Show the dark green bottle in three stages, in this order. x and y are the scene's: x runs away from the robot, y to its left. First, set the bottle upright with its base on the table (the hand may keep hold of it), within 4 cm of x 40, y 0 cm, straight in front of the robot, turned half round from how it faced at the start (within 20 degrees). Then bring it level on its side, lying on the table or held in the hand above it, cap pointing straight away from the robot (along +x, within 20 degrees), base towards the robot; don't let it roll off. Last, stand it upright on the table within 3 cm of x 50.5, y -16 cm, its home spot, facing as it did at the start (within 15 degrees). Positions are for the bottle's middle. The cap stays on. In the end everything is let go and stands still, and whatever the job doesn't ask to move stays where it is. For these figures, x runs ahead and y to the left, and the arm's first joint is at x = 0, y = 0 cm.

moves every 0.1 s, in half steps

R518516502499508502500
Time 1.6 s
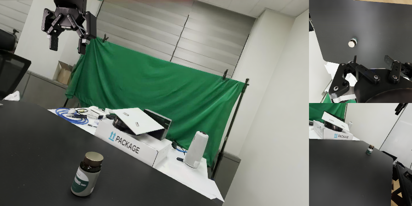C502 R434497355521597511404519521088e398403234

R539534504501514504500
R561552508500522506500
R576564513502528507500
R577568515500530506500
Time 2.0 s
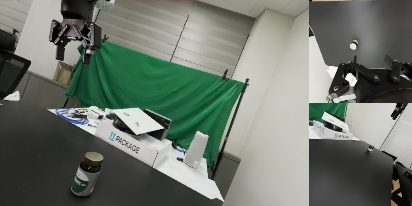C502 R441503355519598509406516530088e400402239

R577570515500532506500
R577570517500532506500
R576564519500532506500
R577564521502534507500
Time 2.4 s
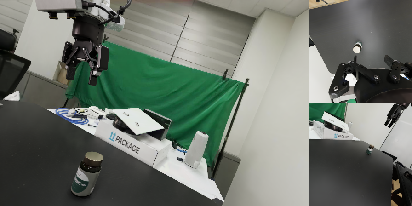C502 R451514355516598506411512544088e404401249

R578566524502536507500
R570560523500534506500
R568564523500536506500
R568568525501540509500
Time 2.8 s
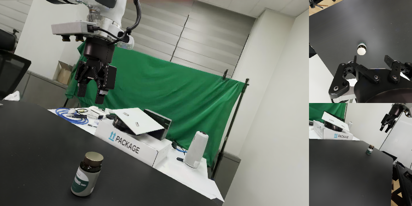C502 R460523357514599504420509559088e409402259

R558558523502534507500
R556564521501538509500
R556568521501542509500
R554572522503548511500
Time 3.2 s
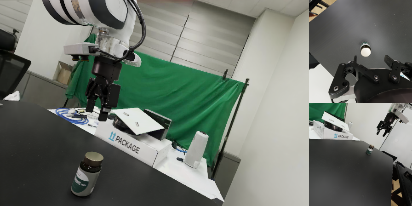C502 R467533357510599502432506573088e415404268

R552572521503546511500
R540556520501536509500
R532550519501534509500
R525540519502532507500
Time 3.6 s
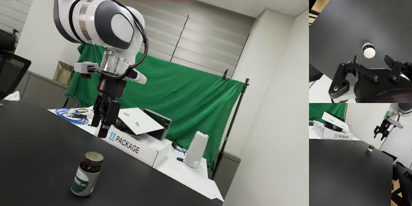C502 R472542358506600500446503584088e421407276

R522536516502530507500
R521530513503526505500
R519526513503522505500
R515522511503522505500
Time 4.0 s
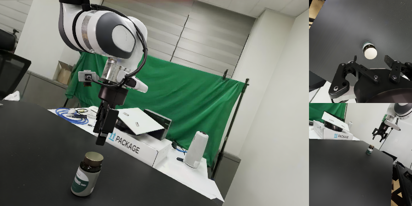C502 R473547359503600500456502590088e423409280

R513520511503520505500
R513520511503520505500
R513520511501520503500
R513516511501516503500
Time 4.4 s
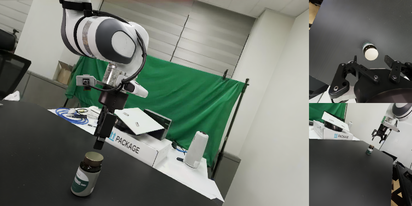C502 R473550359501600500463501593088e425410282

R511510510502510501500
R511504510502506501500
R509502509502506501500
R510500508
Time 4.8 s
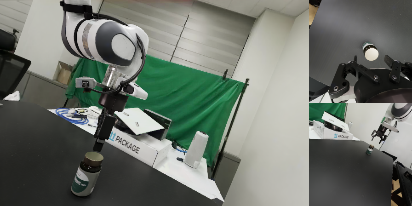C502 R474550360501600500465501594088e425411283

R510500508
R508500507
R507502504
R503502503
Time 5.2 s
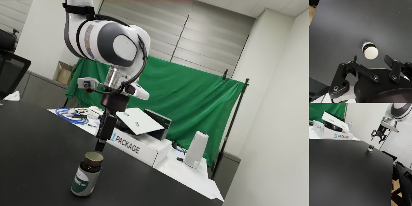C502 R475550360500600500467500594088e426411283

hold
hold
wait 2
R497512508
R494524517
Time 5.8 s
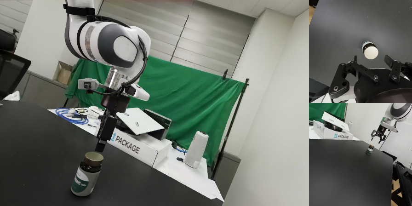C502 R475551361500600500467500594088e426412284

R494546519
R494562519
R493574515
R494574513
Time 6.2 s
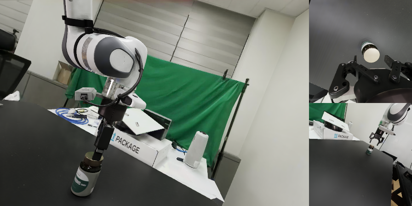C502 R475559362501600500467500594088e429415288

R494556511
R494546511
R492536510
R492530510
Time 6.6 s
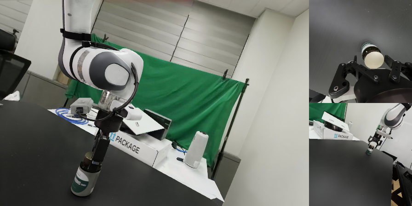C502 R475567362500600500467500595088e431419293

R492526510
R493522508
R493520508
R491520508
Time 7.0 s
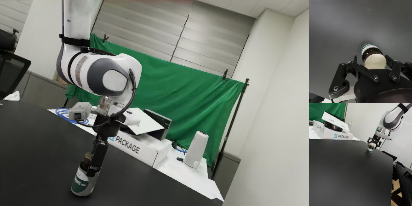C502 R475570362500600500467500595088e432421295

R491520508
R491518508
R491512508
R491508508
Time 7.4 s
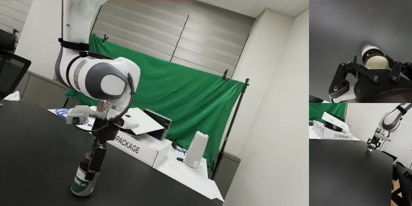C502 R475573362500600500467500595088e433422296

R491502508
R492500506
R492500506
R492500506
R492500506
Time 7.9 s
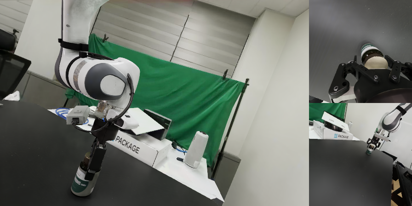C502 R475573363500600500467500594088e433422297

R494500504
hold
hold
hold
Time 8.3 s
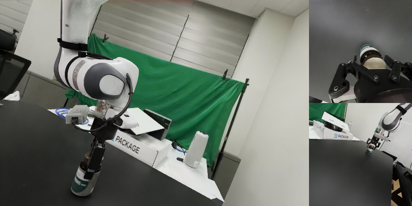C502 R474573363500600500467500594088e433422297

hold
R503500499500500500460
R503500499500500500460
R503500499500500500460
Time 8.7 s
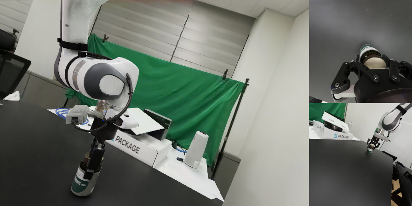C502 R474573363500600500467500594071e433422297

R503500499500500500460
R503500499500500500460
R501494496500500500460
R501494496500500500460
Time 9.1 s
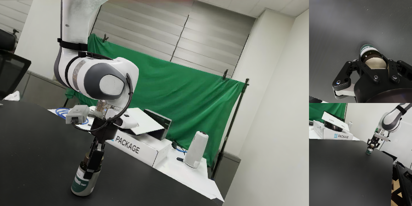C502 R474573363500600500467500594064e433422297

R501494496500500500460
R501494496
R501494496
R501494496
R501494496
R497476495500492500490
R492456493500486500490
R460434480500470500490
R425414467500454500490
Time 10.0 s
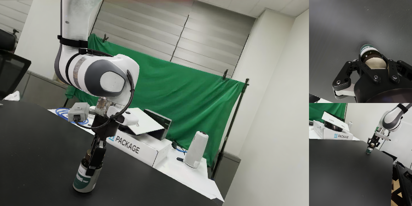C502 R473570364501600502461499592064e431420295

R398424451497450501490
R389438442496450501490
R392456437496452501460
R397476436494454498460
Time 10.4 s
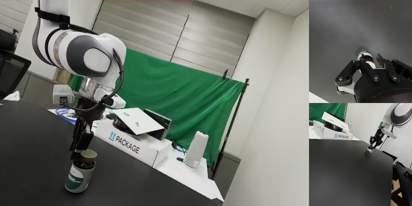C502 R458562360500600502442498582042e425413287

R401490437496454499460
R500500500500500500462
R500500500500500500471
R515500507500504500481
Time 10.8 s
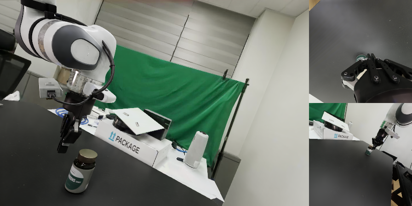C502 R453561357499600502437498578005e422411284

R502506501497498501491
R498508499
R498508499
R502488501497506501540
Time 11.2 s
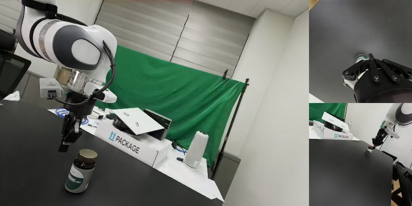C502 R453561357500600502437498578001e422411284

R506470502497514501540
R524454510496524501540
R542440514496532501540
R551446517496530501540
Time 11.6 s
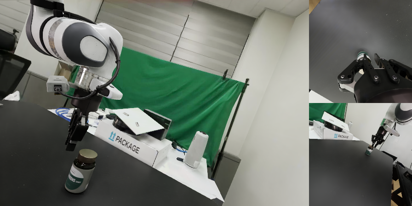C502 R457556360500600502446498584036e422410283

R552460515496526501540
R542476512494522500540
R535486509494518500538
R527496507496512501529
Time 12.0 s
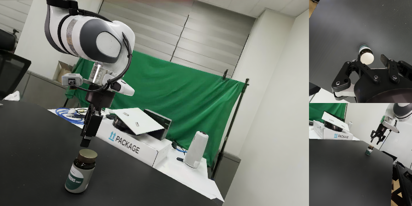C502 R464551362501600502456498590074e423410282

R525502506496508501519
R522508505493508502510
R522508505493508502500
R521508507493506502500
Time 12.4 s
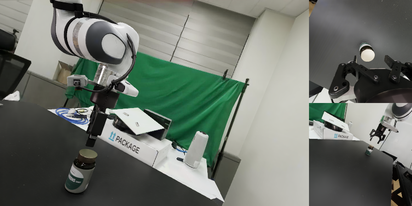C502 R467551363501600502459499591088e424411283

R521508507495506503500
R518508504495504503500
R512506502495504503500
R506506500495502503500
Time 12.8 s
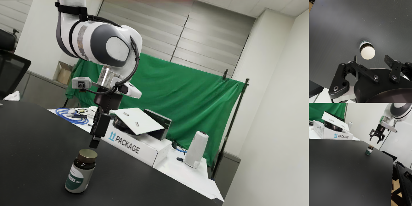C502 R469552364501600502460499592088e425411284

R503504499
R501504498
R501504498
hold
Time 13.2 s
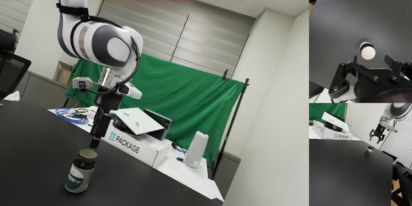C502 R469552364500600500460500592088e425412285

hold
hold
hold
hold
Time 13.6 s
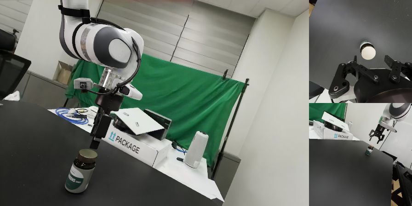C502 R469552364500600499461500592088e426412286

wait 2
R499526497
R499554496
R501552498
R504562501
R506560506504500495500
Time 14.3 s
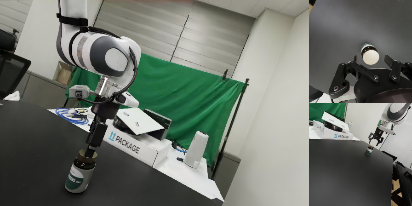C502 R468559363498600497461502592088e427415289

R508558509506498496500
R507552511506498496500
R507544511506498496500
R507534511506498496500
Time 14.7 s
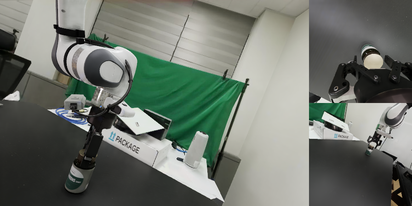C502 R468567363499600498461502592088e430418293

R507528511506498496500
R508524509506498496500
R508522509506498496500
R506522508504498495500
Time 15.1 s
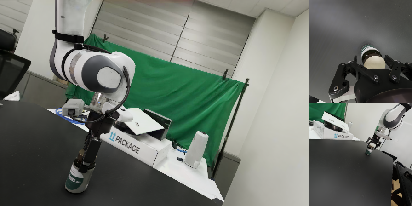C502 R468570363499600498461501592088e431420295

R506520508504498495500
R506516508504498495500
R508510509506498496500
R508506509506498496500
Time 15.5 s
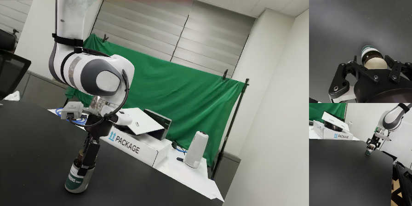C502 R468572363498600498461502592088e431421296

R506502508506498496500
R506502508506498496500
R506502508506498496500
R503502503
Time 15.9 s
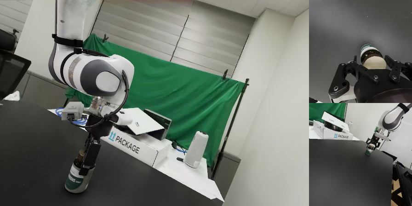C502 R469572364500600499461500592088e432421296

hold
hold
R499500496
R499498496
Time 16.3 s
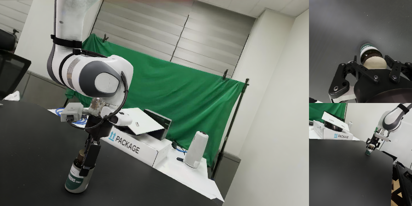C502 R469573364500600500461500592088e432422296

R499498497
hold
hold
hold
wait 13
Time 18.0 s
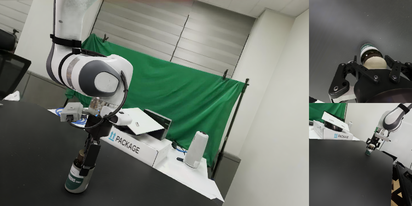C502 R469572364501600500460500592088e431421296

hold
R498498499498498499460
R498496499500498500460
R498496499500498500460
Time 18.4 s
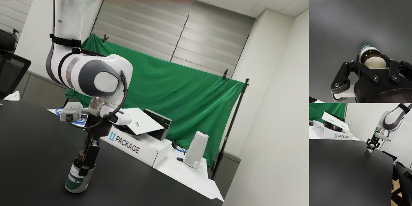C502 R469572364501600500460500592070e431421296

R501496498499498502460
R501498498499498502460
R500498500499498502460
R500498500499498502460
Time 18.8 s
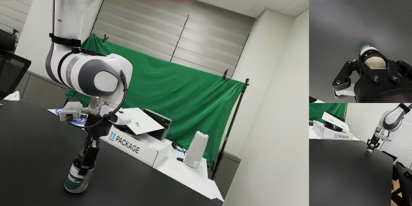C502 R469572364501600500460500592064e431421296

R500498500499498502460
hold
hold
R498480499499492502490
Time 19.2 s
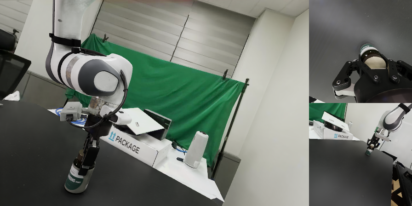C502 R469572364501600500459500591064e431421296

R494462498499486502490
R466440487500472500490
R437422473500460500490
R415432459500456500490
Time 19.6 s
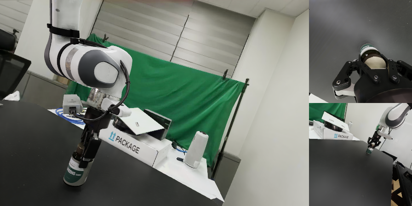C502 R465566363500600500446500584064e429417292

R403446451500456500490
R411464449498460499490
R416480449498460499490
R416492453501460498490
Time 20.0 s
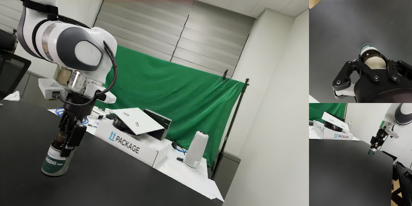C502 R451561356499600499430500571064e423411284

R422496461503462499490
R421504465505462497490
R418508468505462497490
R423510470506464496490
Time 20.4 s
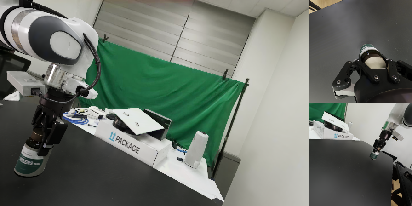C502 R439563349499600497417500556064e419409281

R429512474507460498490
R439512482507458498490
R453508489507464498490
R473502497507436498490
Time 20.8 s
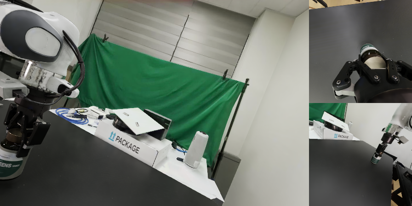C502 R429566345499600497407500537064e417408281

R487496506507406498490
R498492512508384501490
R504492512508374501490
R506492513508370501490
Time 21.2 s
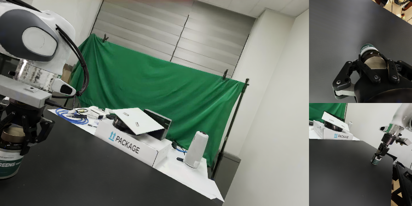C502 R428566344499600497402498481064e418408280

R507494511506368500490
R503494511506366500490
R502494513506366502490
R500496513506366502490
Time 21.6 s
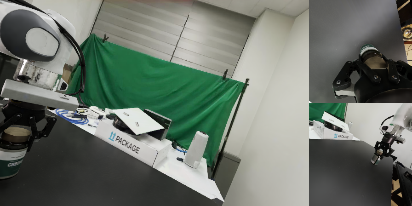C502 R429566344499600498437498423064e419408279

R500496513506366502490
R501498511504366501490
R500498513504366501490
R498512512501394503490
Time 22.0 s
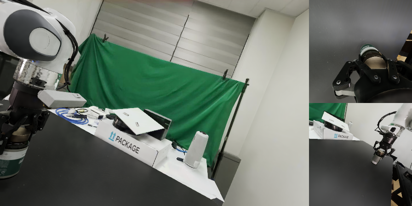C502 R429565344500600498500498400064e421408278

R498522512501426503490
R496530513501450503490
R494532519503466503490
R496526524505480504490
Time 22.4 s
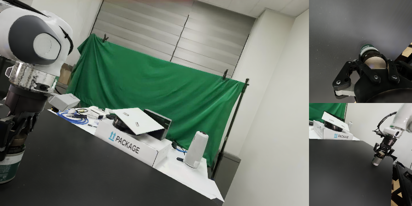C502 R430568342502600496527496404064e424409279

R497524528505488504490
R496524532507492504490
R493526534507492504490
R491528533507492504490
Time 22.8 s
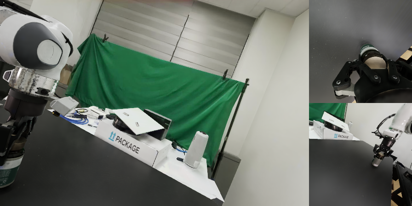C502 R430570341502600496532495405064e426410281

R489524532507496504490
R489518532509498505490
R491514533509500505490
R491510533508500503490
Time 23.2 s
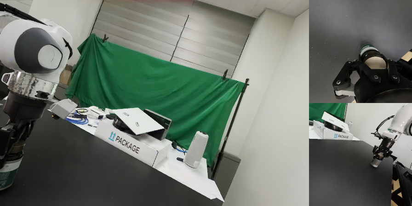C502 R430572342501600496533496406064e427411283

R492508531508500503490
R492508531508500503490
R492508525505502504490
R494508517
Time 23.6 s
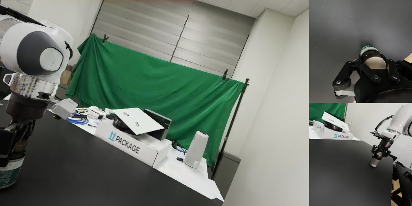C502 R429572345500600498534498406064e428412284

R497506509
R496506505
R496504501
R494504498
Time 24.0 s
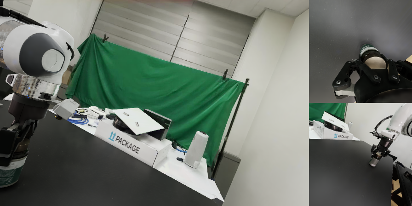C502 R430572346500600499534499406064e428413284

R494504498
R495492496495506503490
R493480496489512503490
R494460492477524505490
R498438487466530506490
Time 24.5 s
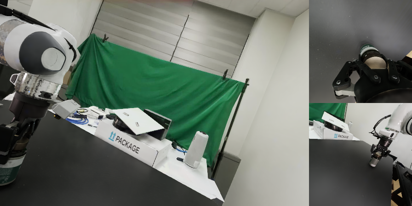C502 R428571346497600493525494403064e428412284

R503424486461534504490
R508414484458534501490
R507414479456534498490
R504418476454538498490
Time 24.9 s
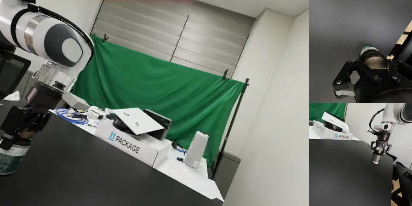C502 R429563345493597475508475403064e426411283

R497424476455538496490
R492430479453538495490
R487438481453538495490
R484446484451538494490
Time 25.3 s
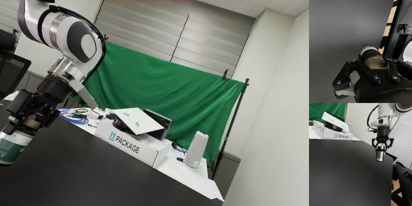C502 R430555343491590457489456411064e427413285

R484452484451536494490
R485456487451536494490
R485458489450536492490
R485458489448534491490
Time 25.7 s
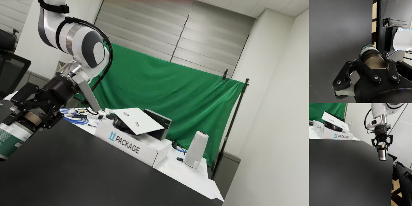C502 R429551341487579440470440426064e430418292

R484460491449532489490
R484460491447532487490
R485460493447530487490
R485460493448528485490
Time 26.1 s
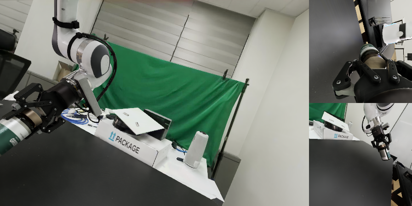C502 R429549339484565426454429447064e434426300

R485460495448526485490
R483458494447526482490
R482458496447524482490
R482458498445522482490
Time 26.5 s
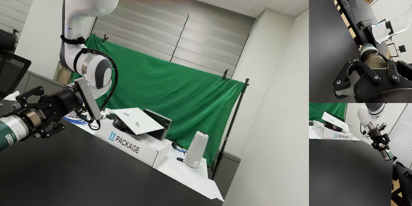C502 R429549337482548414440426471064e435436309

R481458500446520480490
R483458501446520480490
R482458503446518480490
R484456503446516480490
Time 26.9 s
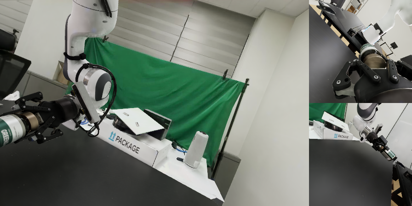C502 R428548336480529406428431494064e435448317

R484456505446514478490
R483456507446512478490
R484456510451510482490
R486456510456508485490
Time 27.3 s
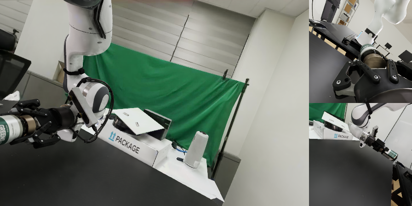C502 R428548334479510403419443512064e433459322

R487456513471508492490
R487454515481508500490
R489450515488508504490
R489446515492506506490
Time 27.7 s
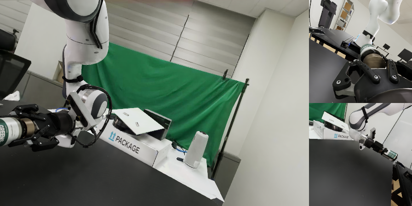C502 R428549334479503402416448516064e432466324

R489446513494506506490
R488446511493506508490
R489454507494504506490
R494466504496502505490
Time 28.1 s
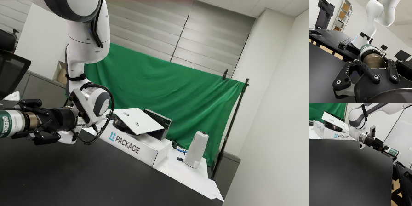C502 R426545336476500403418446520064e432466324

R496480499
R499488497
R499494496
R499496496
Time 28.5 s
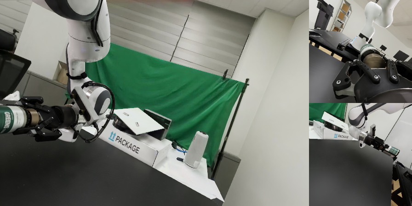C502 R426543337476500403418446520064e432465324

R499498496
R500498494
R500500494
R499500496
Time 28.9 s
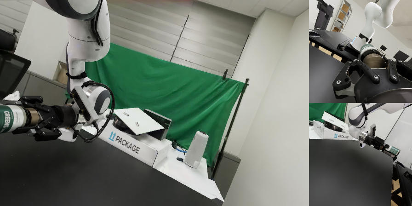C502 R426542336476499403418446520064e432465324

hold
hold
hold
R502504501
R502504501
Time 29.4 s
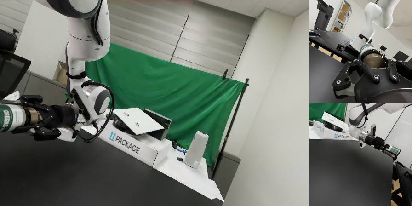C502 R426542336476499403418446520064e432464324

R502506501
R513506506507500492490
R525506513512500483490
R544504521519502468490
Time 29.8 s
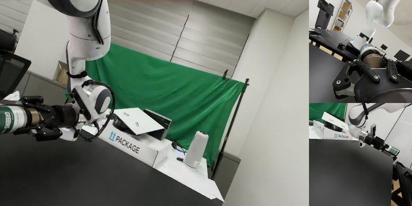C502 R427543337476503403417447519064e432463324

R559502526523504457490
R566500528527506450490
R566500528528506446490
R565502526528508446490
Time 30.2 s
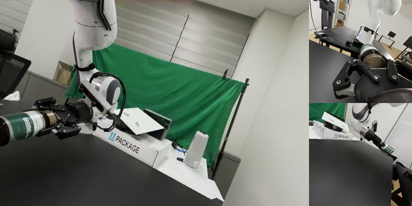C502 R436544342476522406408464515064e432456321

R562502523528510446490
R561504520526512447490
R559506520526514447490
R557508519527518450490
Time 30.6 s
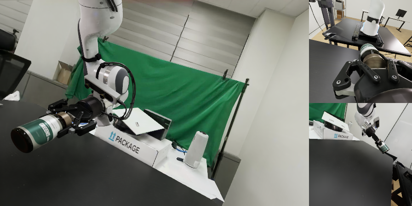C502 R444544347477542412403484517064e432447318

R557508519527518450490
R556508516528522453490
R554508516528524453490
R550510514528526454490
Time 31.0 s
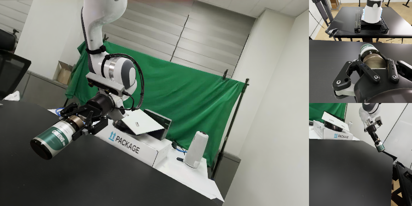C502 R452546351480559422404502526064e431439313

R547512516530528455490
R543514516529530457490
R541516516530530459490
R537518515530532461490
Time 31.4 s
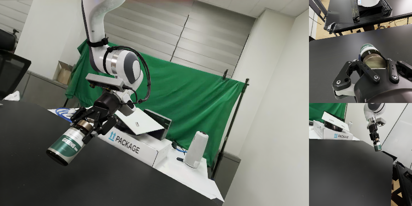C502 R460549354484574435410516540064e431432308

R535518514532536462490
R531520515533538465490
R529522514534538467490
R527524513535540472490
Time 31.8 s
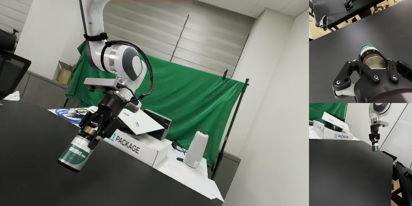C502 R466553357489586451421522557064e429426302

R527526513535540472490
R525528513536542474490
R523530514535542476490
R519534513535542478490
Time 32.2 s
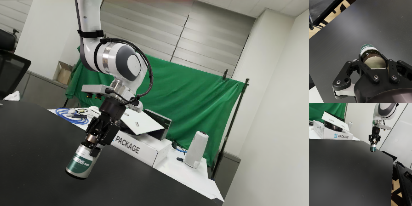C502 R470558360493595469436520574064e429421298

R519536513536544480490
R515540511537544483490
R514542509537542485490
R511528506527532490490
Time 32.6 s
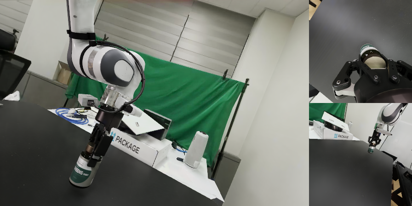C502 R472565361497599488453509588064e429420296

R507524504522528490490
R506520508521526492490
R505514510519522494490
R504514508511516497490
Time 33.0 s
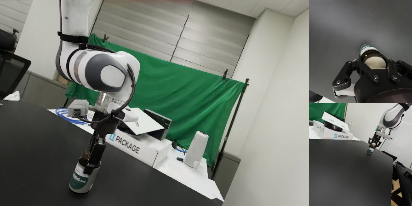C502 R473569361500600498463502593064e429420295

R504514508507510498490
R504516512504506499490
R504520514504504499490
R504524514
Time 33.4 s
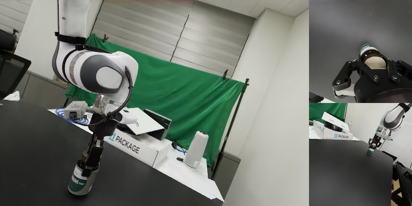C502 R473570360501600499465501594064e429420295

R505526516
R505524516
R504520518
R504516518
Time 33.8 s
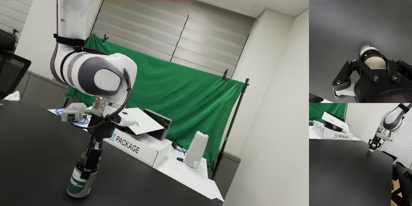C502 R473571360501600499465501594064e429420296

R504514518
R506512519
R506514519
R505512516
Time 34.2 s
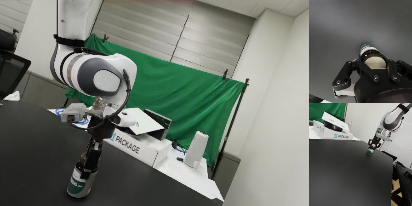C502 R473572361501600500466500594064e430421296

R506510515
R504508512
R502506507
R499506504
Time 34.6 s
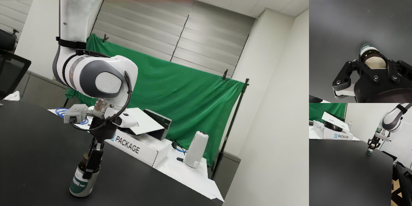C502 R474572362501600501466499594064e430421297

R498506499
R498506499
R499506497
R499506497497500501524
R497506497497500501524
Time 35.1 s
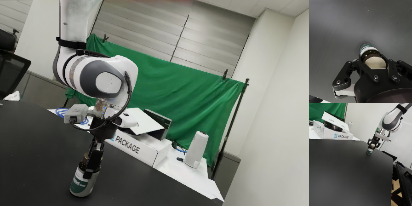C502 R474572363501600501467499594068e431422297

R497506497497500501524
R497504497497500501517
R499500497497500501508
R499494497
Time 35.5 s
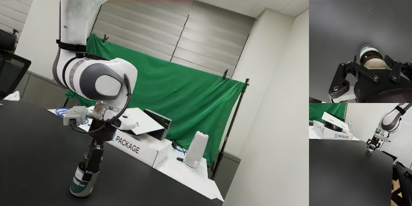C502 R474574363501600500466500594088e431423298

R499492496
R499494496
R498494493
R497494495
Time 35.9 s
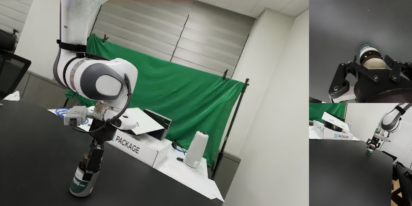C502 R473574363500600500466500594088e431423298

R499494496
R499494496
R501472496
R501450498
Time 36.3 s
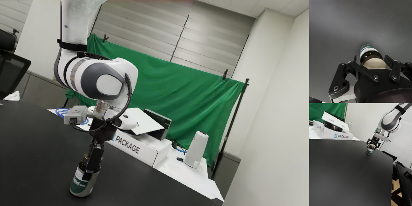C502 R473573363500600499467501594088e431422297

R501408498
R499376497
R497362495
R496362492
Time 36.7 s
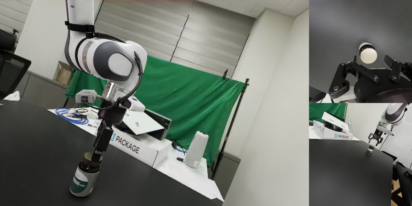C502 R474557364499600500467500594088e427415290

R494406487
R494450485
R495488484
R494508485
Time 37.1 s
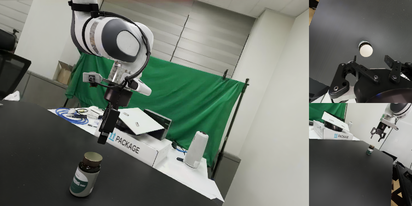C502 R474547364498600501467499595088e424411283

R496512488
R499508491
R499506496
hold
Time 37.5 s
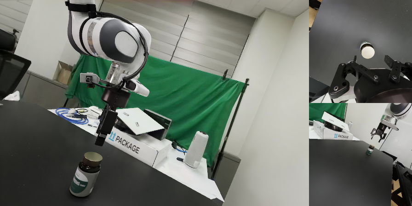C502 R473548362499600499467501594088e424411283

hold
R503500503
R505500504
R503500503
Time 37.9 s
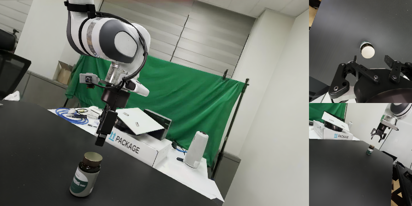C502 R473548362500600499467501594088e423411284

hold
hold
hold
hold
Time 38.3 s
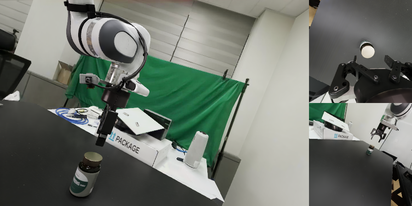C502 R473548362500600499467501594088e423411284

hold
hold
hold
hold
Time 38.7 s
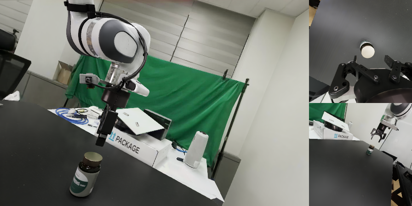C502 R473548362500600499467501594088e423411284

hold
hold
hold
hold
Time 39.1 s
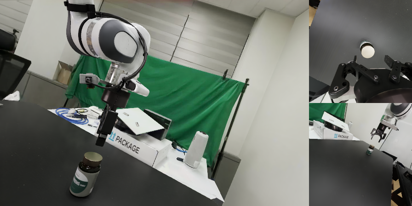C502 R473548362500600499467501594088e423411284

hold
hold
hold
hold
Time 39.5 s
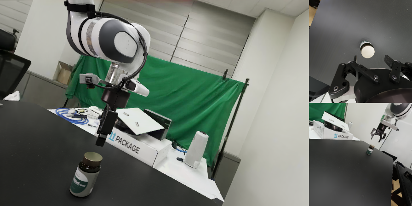C502 R473548362500600499467501594088e423411284

done
